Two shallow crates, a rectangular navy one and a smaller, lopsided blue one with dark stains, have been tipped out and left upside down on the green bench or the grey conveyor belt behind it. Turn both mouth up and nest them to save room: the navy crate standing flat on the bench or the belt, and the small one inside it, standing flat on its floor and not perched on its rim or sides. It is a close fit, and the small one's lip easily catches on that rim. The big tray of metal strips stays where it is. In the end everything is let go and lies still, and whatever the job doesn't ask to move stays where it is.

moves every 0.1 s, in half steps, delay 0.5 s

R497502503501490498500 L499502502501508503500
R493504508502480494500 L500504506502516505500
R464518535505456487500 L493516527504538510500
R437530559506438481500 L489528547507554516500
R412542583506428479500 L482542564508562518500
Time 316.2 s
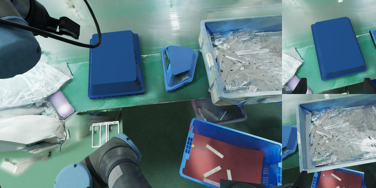C563 R605595325505588547599501488087 L438596346507588546599499487087

R405546589506432479500 L483546569508556518500
R401550594505438483500 L484548571507552516500
R400550591505442483500 L484548571507548516500
R402550592504444484500 L484548571505546513500
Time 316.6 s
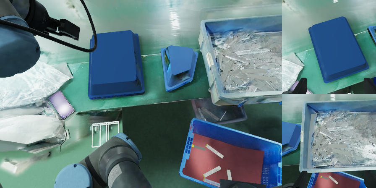C563 R602596329501587550600496505087 L438597348510588547596504473087

R402548592506446485500 L483550573505544513500
R404550592506448485500 L483550573505544513500
R402550592506450485500 L483548573507544514500
R403550590506450485500 L482548570505542513500
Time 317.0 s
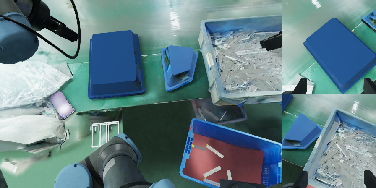C563 R585605345490585551587483545087 L435605361516587546579516441087

R403552590503450486500 L481548572505542513500
R405552591505452487500 L481550572505540513500
R402554592505452487500 L483552573505542513500
R403554590506452485500 L484552571506540511500
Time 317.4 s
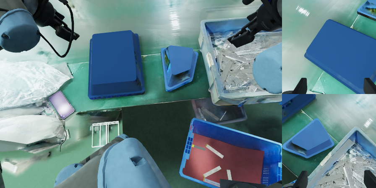C563 R567614361482585549566473571087 L432615374522587543558524422087

R403554590504452484500 L482552570506540511500
R405556591503454486500 L482554570506540511500
R405558589505454487500 L482556570505540513500
R405560589505454487500 L481558572505540513500
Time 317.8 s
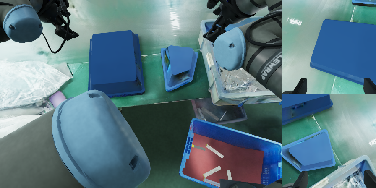C563 R550623378474586545538466586087 L428624386525588540534531411087

R404560586505452487500 L482558570505538513500
R406562587503454486500 L482560570505538513500
R406564587503454486500 L483562569505538513500
R409568586505454487500 L481564568504540512500
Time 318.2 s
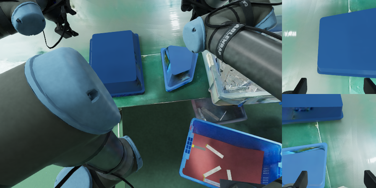C563 R535632392470587540512462592087 L425633397528589537512535407087

R409570586505452487500 L483566569504540512500
R410576582505452487500 L483572567504540510500
R410576582504452484500 L483574567506540511500
R414582577503452486500 L482580564505540513500
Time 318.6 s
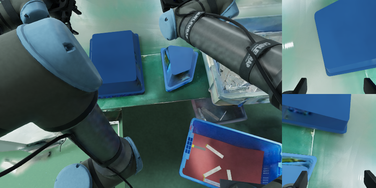C563 R516644410467589532478459589087 L422645411530590532483538409087

R417586576504452484500 L483584562505540513500
R430592564505460489500 L485590552504534510500
R441596554504470491500 L488592545503526508500
R466576529502486496500 L494574526502512505500
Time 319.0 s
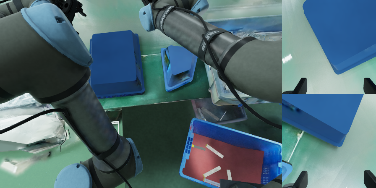C563 R500657426466590525450460577087 L419658423531591526458538418087

R481556516501494498500 L497554514
R495526502 L498524504
R497514501 L499512502
hold
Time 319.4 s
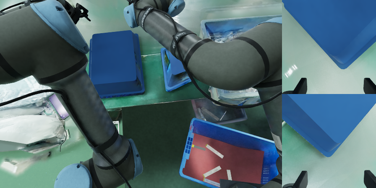C563 R487670438467593519429463560087 L416671433530593522439537430087

hold
hold
R494518500 L504516502
R490534498 L510532502
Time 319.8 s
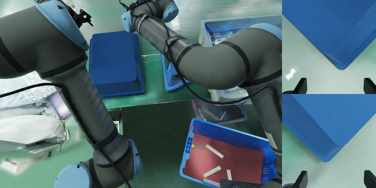C563 R483682442468593518425463555087 L415682436529593522434536434087

R486548498 L514546502
R486552497498500499500 L517550501
R486548497 L515544500
R486542497 L515538500
R487528499 L511528500
R492522499 L509522499
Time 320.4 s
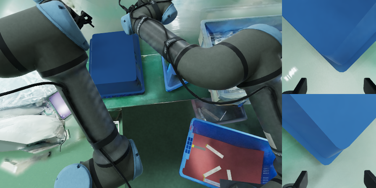C563 R481685442468593518425463555087 L416685437529593522434536434087

R494512500 L506512500
R496508500 L504508500
R498504499 L502504501
hold
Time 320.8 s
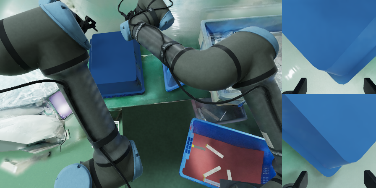C563 R479693441468593517425464555087 L419693437529593522434536434087

hold
hold
hold
R495498502 L504498500501502498500
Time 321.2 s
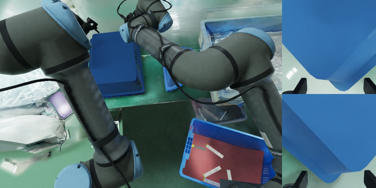C563 R478695441468593517425464555087 L420695437529593522434536434087

R488496502499498502500 L511498500
R487496501 L515498500
R487502499 L513498499
R490504498 L511498500
R490504498 L508496501
R493504497 L508496501
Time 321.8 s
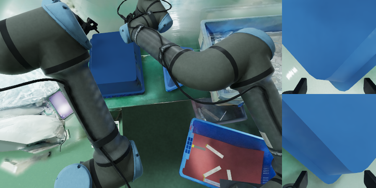C563 R478695441468593517425464555087 L420695437529593522434536434087

R491502496 L509496499
R491498496 L509492499
R491494496 L509488499
R491480496502500501500 L508474501498500499500
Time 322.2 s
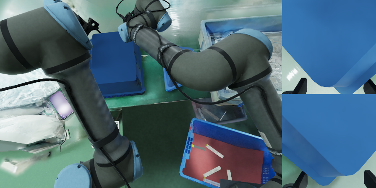C563 R476695441467593517425464555088 L422695437530593522434536434087

R490466498 L508464501
R490446498504500502500 L509446504496502498500
R488438497504498502500 L508438501
R488424497506498502500 L507426503494502498500
R487422495506498502500 L508424501
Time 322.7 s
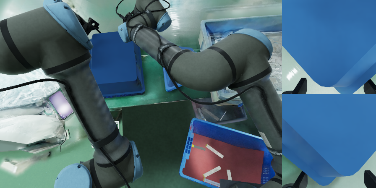C563 R476695441468593517425464555088 L422695437529593522434536434088

R489416495506498502500 L507420503494500498500
R489418495506498502500 L510420502
R489416495506498502500 L509418504494500498500
R486416497506498502500 L508420501
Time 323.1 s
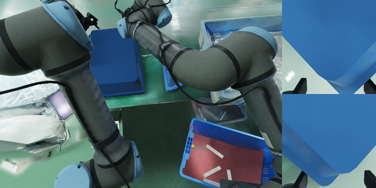C563 R476686442468593519425463555088 L422686437530594519434535433088

R486416497506498502500 L510420502496502498500
R486418497505498504500 L508420501496502498500
R487416495505498504500 L509420504494502498500
R487416495506498502500 L510420502
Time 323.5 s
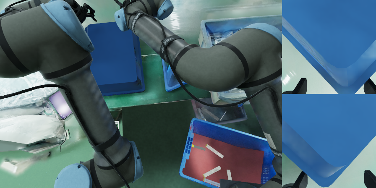C563 R476675441468592521425461553088 L422675437530594516434533432088

R490416494506498502500 L510420502496500498500
R487416495506498502500 L511418500496500498500
R487416495506498502500 L510418502494502498500
R487416495506498502500 L511422500
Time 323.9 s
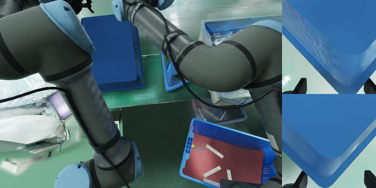C563 R476661442467591524425459552088 L422662437531594513434531431088

R488416493506498502500 L510422502496502498500
R487416495506498502500 L511426500494500498500
R487416495506498502500 L510422502494500498500
R487418495506498502500 L510426502494500498500
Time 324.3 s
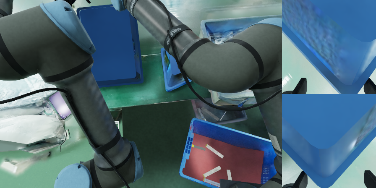C563 R476645442467590527425457551088 L422647437531595509435528430088

R486418492505498504500 L510426502494502498500
R480376492508496506500 L504424502
R484422491509496504500 L511428500
R491422496512498503500 L514396502
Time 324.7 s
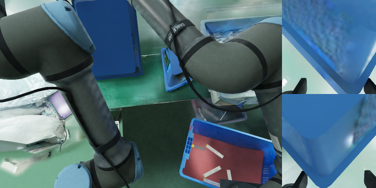C563 R476631442466589530425455549088 L422633437531595506434526429088

R488438493524498504500 L513444499516500498500
R485444489534496505500 L512450503531502498500
R480440485551496508500 L514444502548502500500
R484436481560496507500 L517436496556502499500
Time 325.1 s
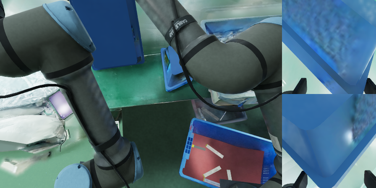C563 R476617441465588533426453547088 L422622437531595504434524429088

R497472490543498505500 L503470497544500503500
R497480490542498504500 L504474495542500502500
R497484490533498503500 L504478495534500501500
R497488492525500502500 L504482495525502502500
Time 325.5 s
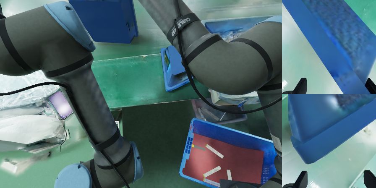C563 R475609441464583543426446540087 L423612437532594511434531431088

R497494497511500500500 L502490496513502501500
R496498498 L503494497
L503496499
R496498500 L504496500
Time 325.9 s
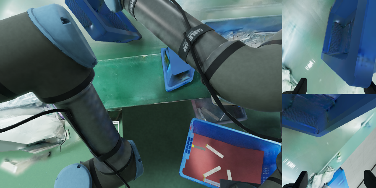C563 R474603439460567563427435523087 L424606437531588535434547442088

L504496500
L503496499
L501496498
L501496498
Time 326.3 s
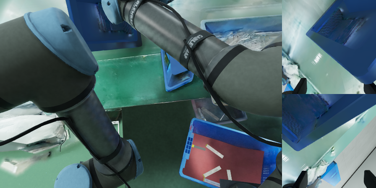C563 R474602438460559570428433516087 L425605437531584544433553448088

hold
hold
hold
hold
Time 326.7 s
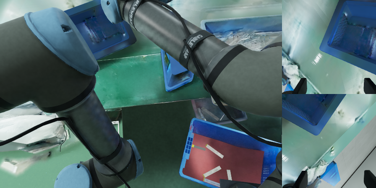C563 R473601438460559570428432516087 L425605437531584544433553448088

R500506500499494493500 L494504500497502503500
R498510499499486487500 L487510499491502505500
R495540502499472471500 L453536494483508515500
R492566503497462460500 L427564489476510521500
R490590504497458454500 L402586486475512524500
R490594504496458457500 L401590488476510521500
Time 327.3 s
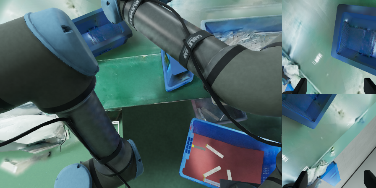C563 R473601438460560569428433516087 L425604436531584544433553448088

R490600504498462462500 L401594488477510519500
R490600504497464464500 L403596488478510517500
R490604504499468465500 L406600487480510518500
R490606504497468466500 L408602486481510516500
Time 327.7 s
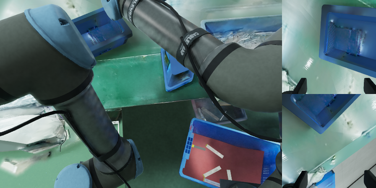C563 R472610438460568561415448502087 L416611435525591534426540446088

R491610505498470469500 L414606489482508517500
R492612503498470469500 L418610490483508515500
R490618503499474471500 L428614490483508515500
R492620503499474471500 L433620490484508513500
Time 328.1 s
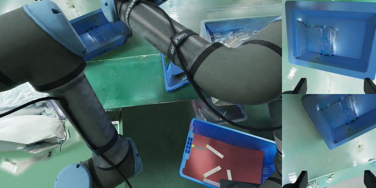C563 R470628439465578551406470481087 L399628432516597519419524447088

R495618502498480480500 L449620492487506510500
R497612503498484484500 L461616495491504507500
R497584501499494493500 L480588496494502504500
R500558500 L490560498
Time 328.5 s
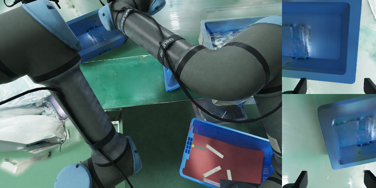C563 R468648440472586544407489464087 L384647430506599508414510450088

R501526498 L496528498
R500512500 L498516499
L498506499
L500506500
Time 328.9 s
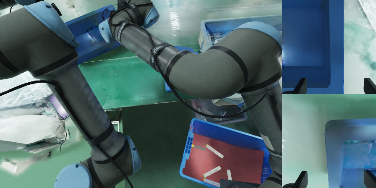C563 R467668440479589540412500453087 L375667429501600500412501453088

L500504500
L500500500
hold
hold
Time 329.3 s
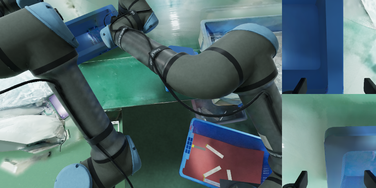C563 R467673440479589540412500453087 L374672429500600500412500453088

R498510504500500500469 L500510500500500500470
R497520507502500501469 L500520500500500500470
R495532513502500501471 L501536498500500500470
R494536515502500501489 L499542497500500500486
R494536515 L499542497
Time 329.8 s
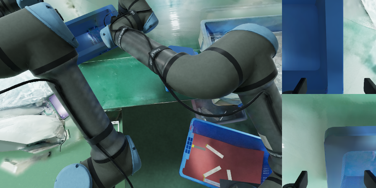C563 R467673440479589540412500453087 L374672429500600500412500453088

R494530515 L499534497
R498520510 L501524498
R500514506 L501516498
R501504503 L498508499
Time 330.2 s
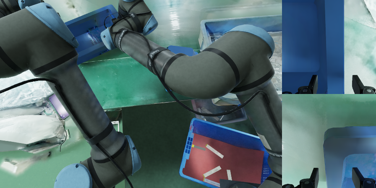C563 R466677442479589540412500453056 L374676429500600500412500453057

R499504502 L498504499
hold
hold
hold
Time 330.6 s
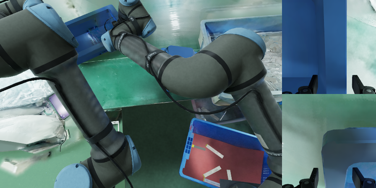C563 R465682444479589540412500453057 L374682428500600500412500453057

hold
R502500501499500502460 L500500500500500500460
R502500501499500502460 L500500500500500500460
R502500501500500500460 L500500500500500500460
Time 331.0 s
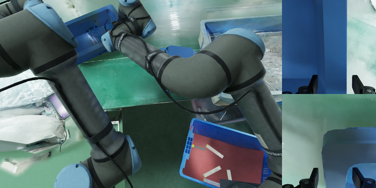C563 R465683444479589541412500453057 L374683428500600500412500453057

R500500500500500500462 L500500500500500500460
R500500500500500500469 L502500501500500500470
R500500500500500500469 L502500501500500500470
R500500500500500500469 L502500501500500500470
hold
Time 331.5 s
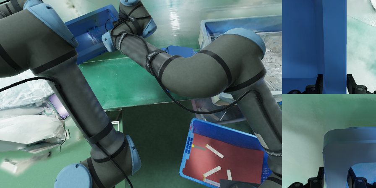C563 R465683444478589540412500453034 L374683428500600500412500453036

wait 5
R500494500 L502494501
R500488500 L502488501
R501472498 L501472503
R502458496500502500490 L502458505502502501490
R508452490500508500490 L505452519502508501490
R514458482500514500490 L509458530502514501490
R523472470502522501490 L518472546500524500490
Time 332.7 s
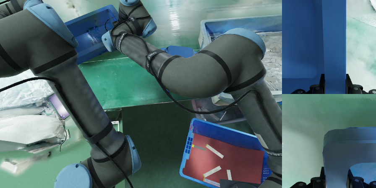C563 R466683444478589540412500453031 L374683428500600499412500453031

R529484462502528501490 L523488555500528500490
R530496458502532501490 L528498563500532500490
R527500459499532502490 L531506562502532501490
R520512467499526502490 L527516550500526500490
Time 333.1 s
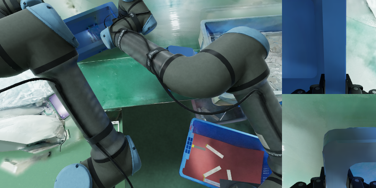C563 R467677443480589540410500456031 L375677430500600499411500455031

R515518474500520500490 L525524540500522500490
R506522485502512501490 L514528523500512500490
R504522491502508501490 L509528515502508501490
R499518497 L501522507
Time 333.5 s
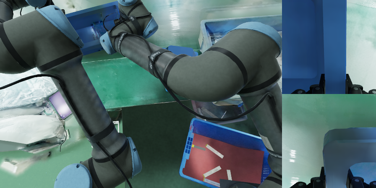C563 R472676437487589544404500472031 L379675440500600499404500471031

R499518497 L501520503
R498512499 L500514500
R498508499 L501510498
R498504499 L499506497
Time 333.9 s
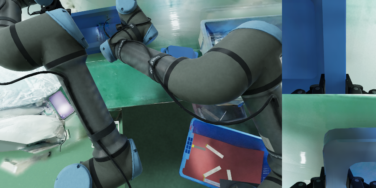C563 R475680432493589545401500483031 L383679446500600500401500483031

L499504497
L499504497
hold
hold
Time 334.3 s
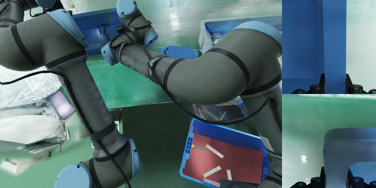C563 R475682432493589545401500484031 L383682447500600500401500484031

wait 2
R498500499500500500540 L501500498498500499540
R498500499500500500540 L501498498498500499540
R498496499500500500540 L499496497498500499540
R500494500500500500540 L498494499500500500540
R500480500500500500533 L500480500500500500536
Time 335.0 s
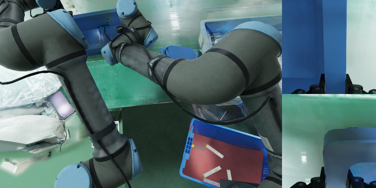C563 R475683432493589545401500484031 L383683447500600500401500484031

R501464498500500500520 L503466499500500500524
R509430484500496500507 L527432492502500501512
R517408470501494498500 L549408486
R528406447502474490500 L588406475499492502500
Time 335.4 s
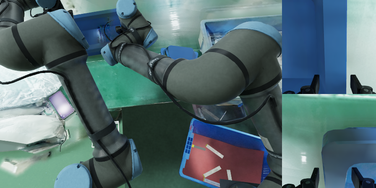C563 R475683432493589545401500484061 L383682447500600499401500484058

R534420432504456484500 L610420469496484505500
R541442420505440478500 L630442462493476508500
R542452418506440479500 L633452459493474508500
R545468417505438478500 L638466459493474508500
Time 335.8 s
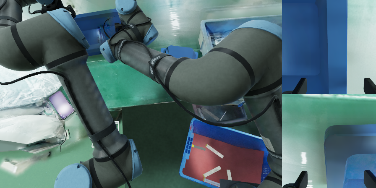C563 R476676430493589545401501483087 L386675446500600499401500484088

R546474413505438478500 L640472458493474508500
R546482413505438478500 L642482459492472510500
R546488413506440479500 L640488458492472510500
R545494412506440479500 L642496459492472510500
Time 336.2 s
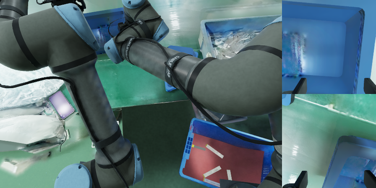C563 R482663418490589544410511458087 L406662441497600497404497474088

R545500412505440478500 L640498458493472508500
R546504413505438476500 L640506458493472508500
R546510413505438476500 L640508458493472508500
R546514413507438477500 L640516458492472510500
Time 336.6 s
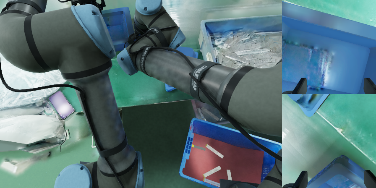C563 R490660404486590542432522431087 L429658435494599491409491460088

R544518414505438478500 L640522460492470510500
R544526414505436478500 L637530461492470510500
R543530416505436476500 L637534461490470509500
R545542417505434476500 L634546462490470509500
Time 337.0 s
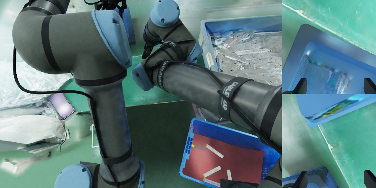C563 R499661386483591538471533410087 L458659426491598484419483444088

R543546420505434476500 L632556463490468509500
R537560431505440478500 L612570468493472508500
R531568441506448481500 L595578474493474508500
R516560466505470489500 L556570484496486505500
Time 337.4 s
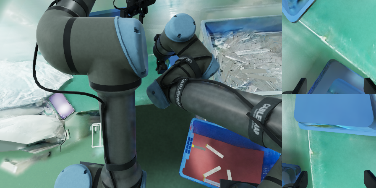C563 R507665371482592534513537408087 L484663419489597477432476431088

R509546482502486496500 L529554492499494502500
R501520498 L504526500
R503508499 L501512498
hold
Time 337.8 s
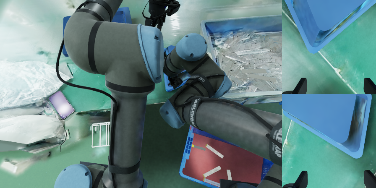C563 R514673358483594531549535420087 L504672413489595470446469422088

hold
hold
hold
R500514506 L500514496
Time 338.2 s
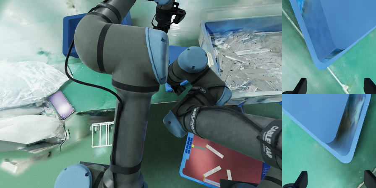C563 R516682353483594530561533428087 L512682411489594468451467419088

R500530511 L500530494
R500546515 L500544489
R501550513 L501548487499500502500
R501546513 L502546486
R502540512 L501540487
R502528512 L501528492
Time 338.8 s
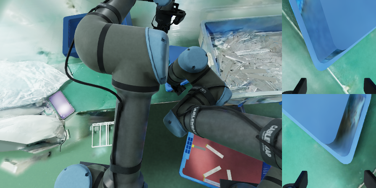C563 R517683354483594530561534428087 L512684411489594468451467419088

R501520509 L501522492
R500512506 L500514496
R500508504 L500510496
R501504503 L501504498
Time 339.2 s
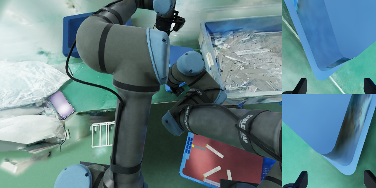C563 R517691356483594530561534428087 L512691409488594468451466419088

hold
hold
hold
hold
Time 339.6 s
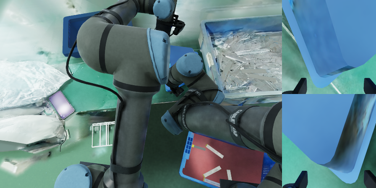C563 R517695358483594530561534428087 L512695407488594468451466419088

R500504504500502500500 L500504496
R499508508 L500506489
R499506513 L501506487
R499502513 L503498488
R500500511 L501494492
R499500508 L501494492
R500500506 L500496494
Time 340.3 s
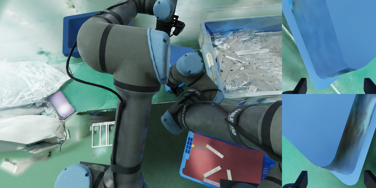C563 R517696358483594530561534428087 L512696407488594467452466419088

R500498506 L500496494
R498492504 L500492494
R497488501 L499488493496498498500
R494476498506500496500 L491478490493496495500
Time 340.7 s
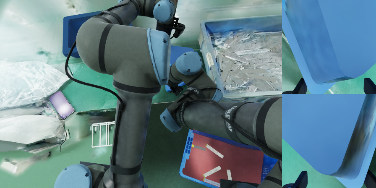C563 R517696360483594529561533428088 L512696405488594468452466419088

R493468497509498493500 L487470488493494491500
R488458493511494489500 L476458484492492488500
R484454487511490489500 L470454479493488486500
R479450483513488488500 L458450472491484485500
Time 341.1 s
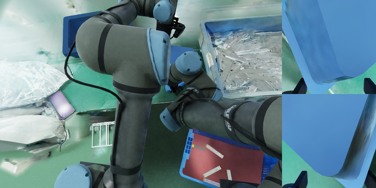C563 R517696360483594529561533428088 L512696405488594468452466419088

R476450479513486488500 L452450470491482485500
R474452479513484488500 L448450468491482485500
R473454476513484490500 L449452466493482486500
R473456476514484493500 L447454465495480485500
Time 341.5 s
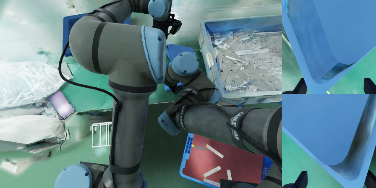C563 R515691359487594533564533431088 L509691403494593464454466418088

R472456478514484493500 L445454465495480485500
R474456479514482493500 L445454465495480485500
R474456479512484492500 L448454464495480487500
R479464483511486494500 L458462470496484488500
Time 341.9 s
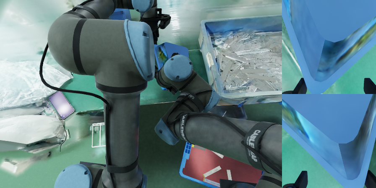C563 R511683355491592539572533439087 L501683398507591459460465415088

R481470488509490495500 L469470476497488490500
R490484494505494498500 L486482488498494495500
R496490498 L494490493
R499496502 L501496498
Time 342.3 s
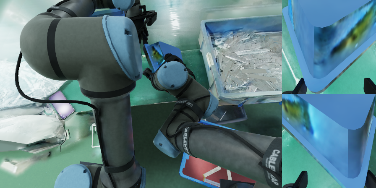C563 R506675350491589545580534450087 L491675392520588458468465412088

R499496502
R499496502
R499496502
R499496502
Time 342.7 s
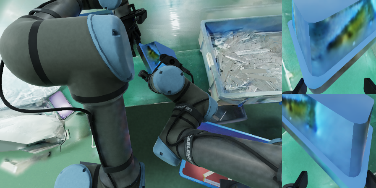C563 R503671348490587548584533456087 L485671388527586458472465410088

R499496502
R499496502
R499496502
R499496502
R499496502
R496492500503498499500 L495494496501498498500
R493486497504498500500 L490488492500496496500
R486472492510492497500 L477474482497490490500
R481462488512490496500 L468462474496488488500
R477452486516486492500 L461450469496484483500
R480446485518488492500 L465444470497486481500
R485446489512494503500 L477446478493486491500
R492452494504500512500 L487450484488488504500
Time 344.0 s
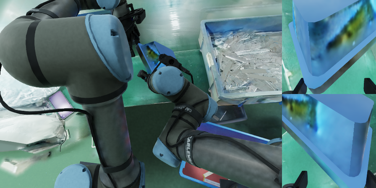C563 R503670348490586549584534458087 L484670387530586458473465410088

R497460501492504525500 L497458492484490519500
R498462506485506531500 L501462498484492528500
R500470506479508535500 L506474500484494534500
R500476506480508533500 L509478499482494534500
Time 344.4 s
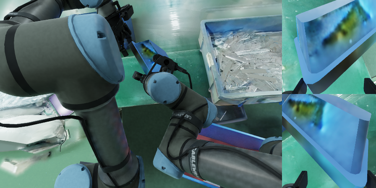C563 R499663345490583556588533467088 L478663383540582459478466409088

R502480505480508533500 L509482499482494534500
R501480507480508533500 L509484499482492534500
R501480507480508533500 L509486499484492534500
R503480508480508533500 L511486500484494534500
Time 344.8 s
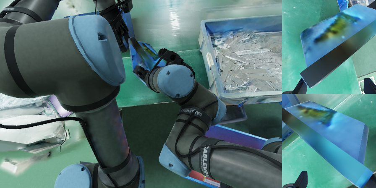C563 R499656345481582554584542465087 L476655382536582455487457411088

R503484508485506526500 L509488499487496527500
R502488505488504519500 L507490499490496520500
R498494504494502508500 L503494497496498509500
R498494504 L503496497
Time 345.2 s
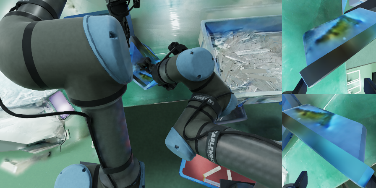C563 R499653345465583542570554453088 L478652382519582447504445417088

R498496504
R499496502 L503498497
R499496502 L503498497
R499496502 L503496497
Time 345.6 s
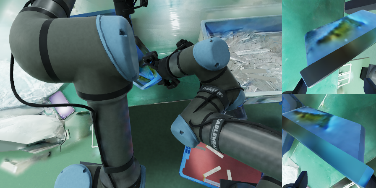C563 R500651346454581536560558445088 L479650382507580441515441421088

R499496502 L502496496
R499496502 L502496496
R499496502 L502496496
R499496502 L502496496
R499496502 L502496496
R499496502 L502496496
R494506500 L498506495497500501500
R490516498500500504500 L495516491497500503500
R493526497 L495528491
R496528498 L498532495
R497530501 L500532496
R497530501 L499530497
R507526505 L508526501
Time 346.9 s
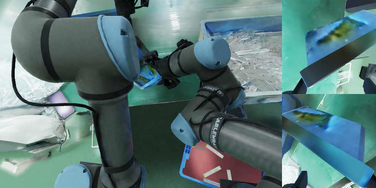C563 R499652346453581535559558445088 L479651382506580441516441421088

R517520511 L519522508
R524518516 L526520511
R519512512 L520514508
R519508512 L522510509
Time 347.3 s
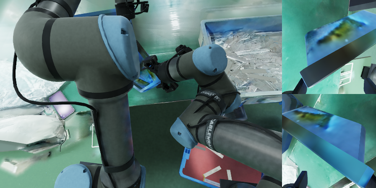C563 R498657346452580535559559445088 L478656382505580440517440421088

R523506514 L526506511
R527508518498500499500 L531506513499500502500
R525506517 L530504512
R525506517498498499500 L529506514501502503500
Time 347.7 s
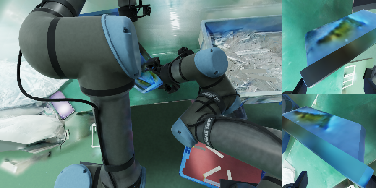C563 R501661347452580535559559445088 L480661383505580440517440422088

R525506517499496497500 L529506514
R525508517 L531508515503504503500
R524506516497498497500 L529506514
R524508516 L529510514503504503500
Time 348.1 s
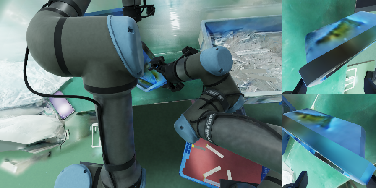C563 R506663350452581534559559444088 L485662385505580440517440422088

R525510519497498497500 L527510513501502503500
R525512517497496497500 L530512512500504504500
R523512518 L528512511
R522512515498496499500 L526514511501504503500
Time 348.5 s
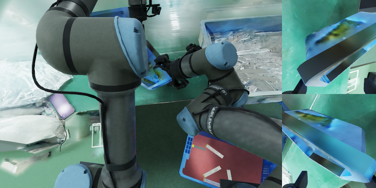C563 R510665352453582532561557445087 L490664388502581441517441421088

R521514517499498497500 L526516511503502503500
R524514516497498497500 L527516513
R522514515 L527516513502502505500
R522516515496498498500 L523516512
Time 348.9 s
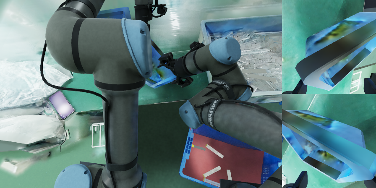C563 R515667355454584530563555444088 L494666391499581442517443420088

R520518515497496497500 L524518510503504503500
R520520515 L524520510501504503500
R518520514499498497500 L524520510503504503500
R518520514498498499500 L522520509
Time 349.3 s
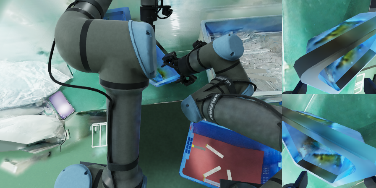C563 R519670357455585528564552444088 L499669393497582443517444419088

R516522513 L520522508501502503500
R517522511499498497500 L520524508
R514522512 L519524508501502503500
R512516507 L511518509
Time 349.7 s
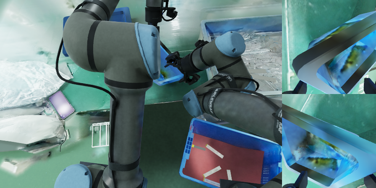C563 R523674360456586525566550444088 L503673395494583444517446418088

R506514500 L503514508
R507496488 L495498513
R510486480 L491484518
R509444482 L490442520
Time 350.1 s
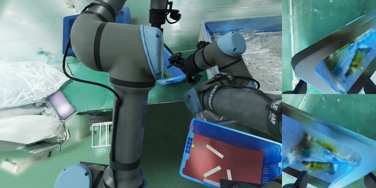C563 R526678361457587523567549444087 L506677397491583445517447417088

R507412488 L492412514
R504426495 L495428507
R501466498 L497464503
L499494497
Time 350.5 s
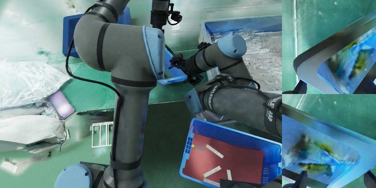C563 R528679361457587524568549444087 L507678399491583445517447417088

R499500502 L501494498
L501494498
L500494500
L500494500
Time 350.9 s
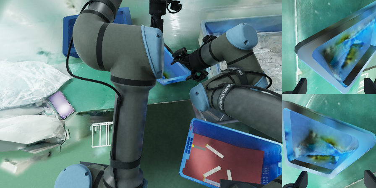C563 R529668359457587524568548444087 L506668401491583445517447417088

hold
hold
hold
hold
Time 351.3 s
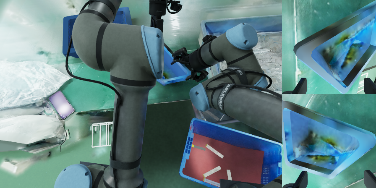C563 R529668359457587524568548444087 L506668400491583445517447417088

R503486499 L500490496
R505472498 L499478491
R527440487 L497470455512518492500
R545418480 L494472426525538486500
R562410471 L488486398537556478500
R564418470 L490496399542562476500
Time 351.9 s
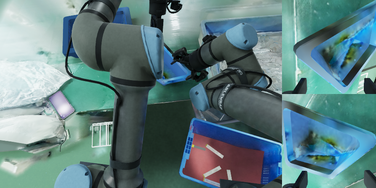C563 R529668359457587524568548444087 L506667400491583445516447417088

R564432470 L489514396544564472500
R563436472 L492520399543564474500
R556448473 L491536410540560475500
R549454475 L496542420538556477500
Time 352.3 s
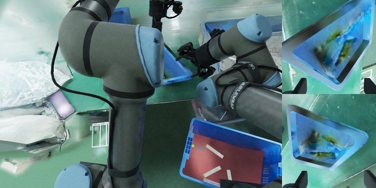C563 R535657357457587524568548444087 L505662392489589455501455411088

R530472484 L497542449523536486500
R516482492 L496536472511518494500
R505494498 L498522495
R503496499 L500514496
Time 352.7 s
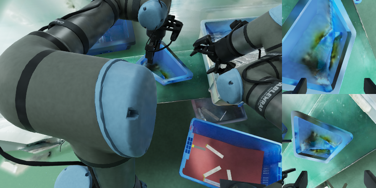C563 R546645351457587524568548444087 L503665373492599485460483410088

hold
hold
hold
hold
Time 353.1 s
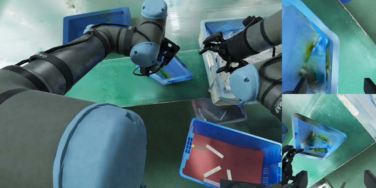C563 R551640349457587524568548444087 L502671365499600500441500419088

hold
hold
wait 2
L500510500498500499460
L500520500499500497460
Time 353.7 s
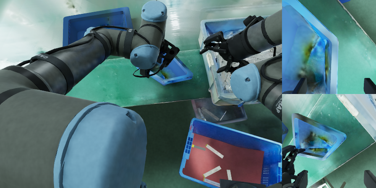C563 R552640349457587524568548444087 L502672364499600500441500420088

L500534500499500497460
L498542499498500499473
L498540499498500499488
L498536499
L498524499
L500516500
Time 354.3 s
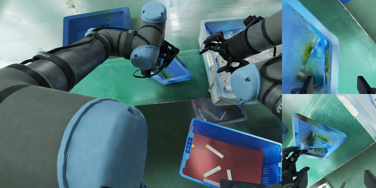C563 R552639349457587524568549444087 L503673364500600500441500420071

L500506500
hold
hold
hold
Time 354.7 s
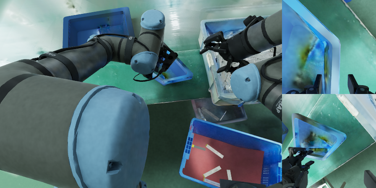C563 R552639349457587524568549444087 L502680364501600499441500420044

L498500499500500500460
L500500500500500500460
L500500500500500500460
L500500500502500501473
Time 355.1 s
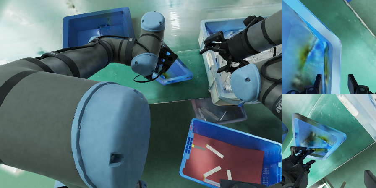C563 R552639349457587524568549444087 L502682364501600499441500420044

L500500500502500501486
L500500500500500500486
L500500500500500500486
hold
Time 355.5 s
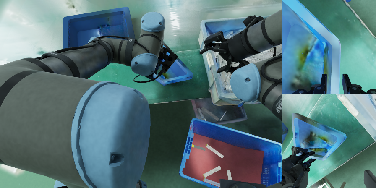C563 R552639349457587524568549444087 L502682364501600499441500420021

hold
hold
hold
L500486500
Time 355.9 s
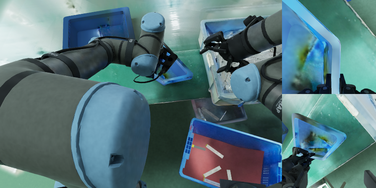C563 R552639349457587524568549444087 L502682364500600500441500420014

L500474500
L499438502
L496414505
L480392522500494500490
L463390537500486500490
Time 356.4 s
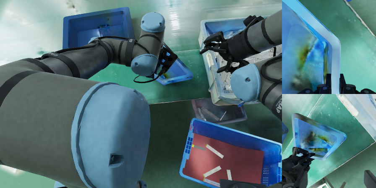C563 R552639349457587524568549444087 L502682364500600500441500420014

L436410562500464500490
L420432573502446501490
L406460587502440501490
L403472590500444500490
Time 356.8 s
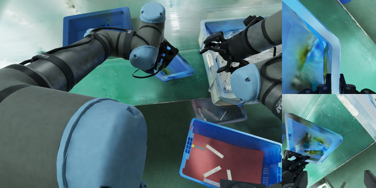C563 R552639349457587524568549444087 L502674364500600499441500420014

L399484593500452500490
L399486593500454500490
L399492593500458500490
L397496594500458500490
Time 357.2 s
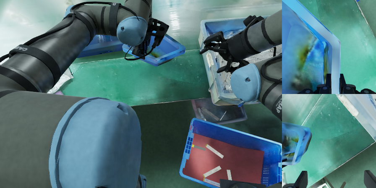C563 R552639349457587524568549444087 L490656375500600499461499408014

L399498595500460500490
L399500593500460500490
L399502595500458500490
L398506592500454500490
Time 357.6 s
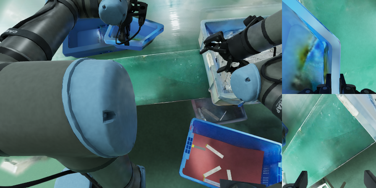C563 R552639349457587524568549444087 L475653389500600500488500401014

L408508583500452500490
L418512573500452500490
L445514549500466500490
L465514533499480502490
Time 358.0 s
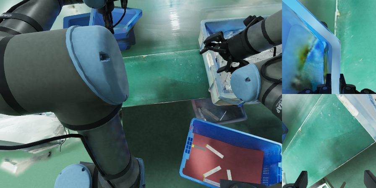C563 R552639349457587524568549444087 L456653406500600499514499401014

L487510512500494500490
L493504508
hold
hold
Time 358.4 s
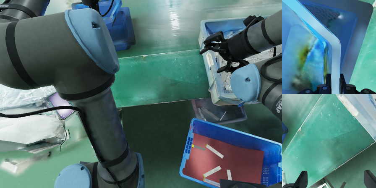C563 R552639349457587524568549444087 L438655423500600499544499410014

hold
hold
hold
hold
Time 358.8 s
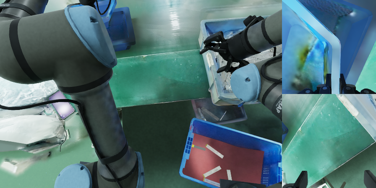C563 R552639349457587524568549444087 L435657425500600499549499413014

hold
L498510499
L498524499
L498546499
L498562499
L498570499
L499570497
L501562498
L502554496
L501542498
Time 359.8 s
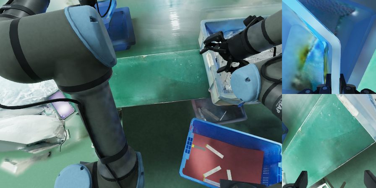C563 R552639349457587524568549444087 L435661426500600500549500413014

L501536498
L501530498
L502526496
L502520496
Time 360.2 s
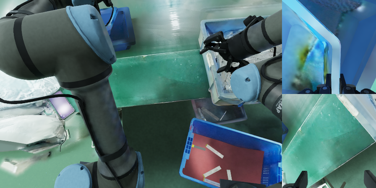C563 R552639349457587524568549444087 L435671426500600500549500413014

L501516498
L501514498
L501514498
L502510496
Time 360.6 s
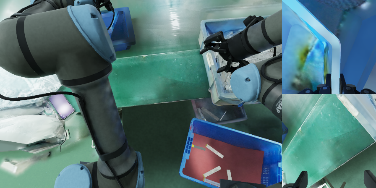C563 R552639349457587524568549444087 L435677426500600500549500413014

L502508496
L502506496
L501504498
L501504498
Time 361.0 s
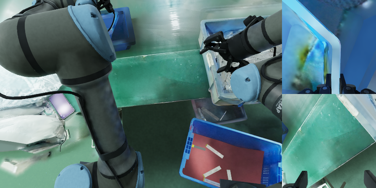C563 R552639349457587524568549444087 L435679426500600500549500413014

L501504498
L501504498
hold
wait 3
L500498500500498500540
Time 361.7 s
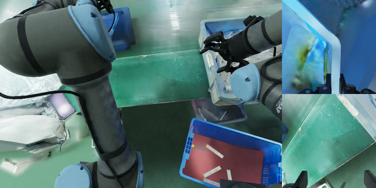C563 R552639349457587524568549444087 L435680426500600500549500413014

L500498500500498500540
L500496500500500500540
L500494500500500500540
L500490500500500500540
L499486502502500501539
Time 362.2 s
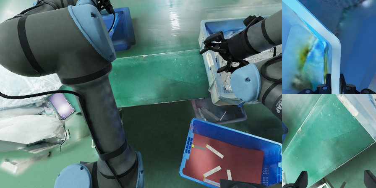C563 R552639349457587524568549444087 L435680426500600499549499413014

L499464502502500501527
L499444502502500501514
L500412496
L499392491
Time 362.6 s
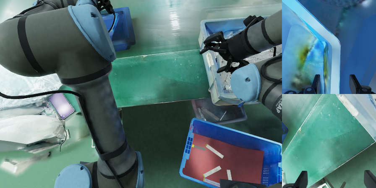C563 R552639349457587524568549444087 L435680425500600499550499413049

L500386474
L501394460
L500422446
L502444442
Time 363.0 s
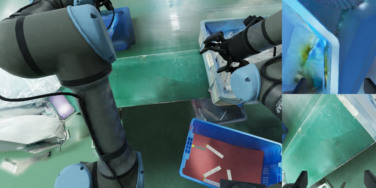C563 R552639349457587524568549444087 L435674425500600499550499413088

L500472463
L500486485
hold
hold
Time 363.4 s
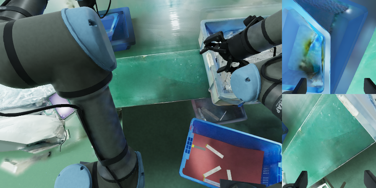C563 R552639349457587524568549444087 L435657422500600500550500413088

hold
hold
hold
hold
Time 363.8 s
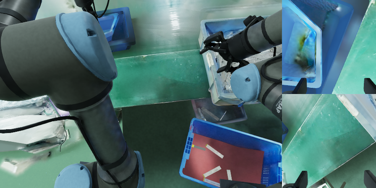C563 R552639349457587524568549444087 L435650415500600500550500413088

hold
hold
hold
hold
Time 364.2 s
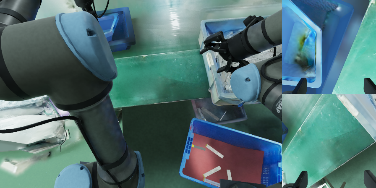C563 R552639349457587524568549444087 L435650415500600500550500413088

hold
hold
hold
hold
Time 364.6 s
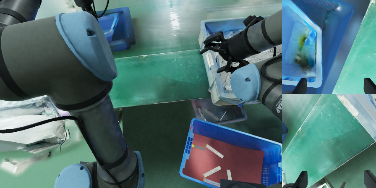C563 R552639349457587524568549444087 L435650415500600500550500413088

done
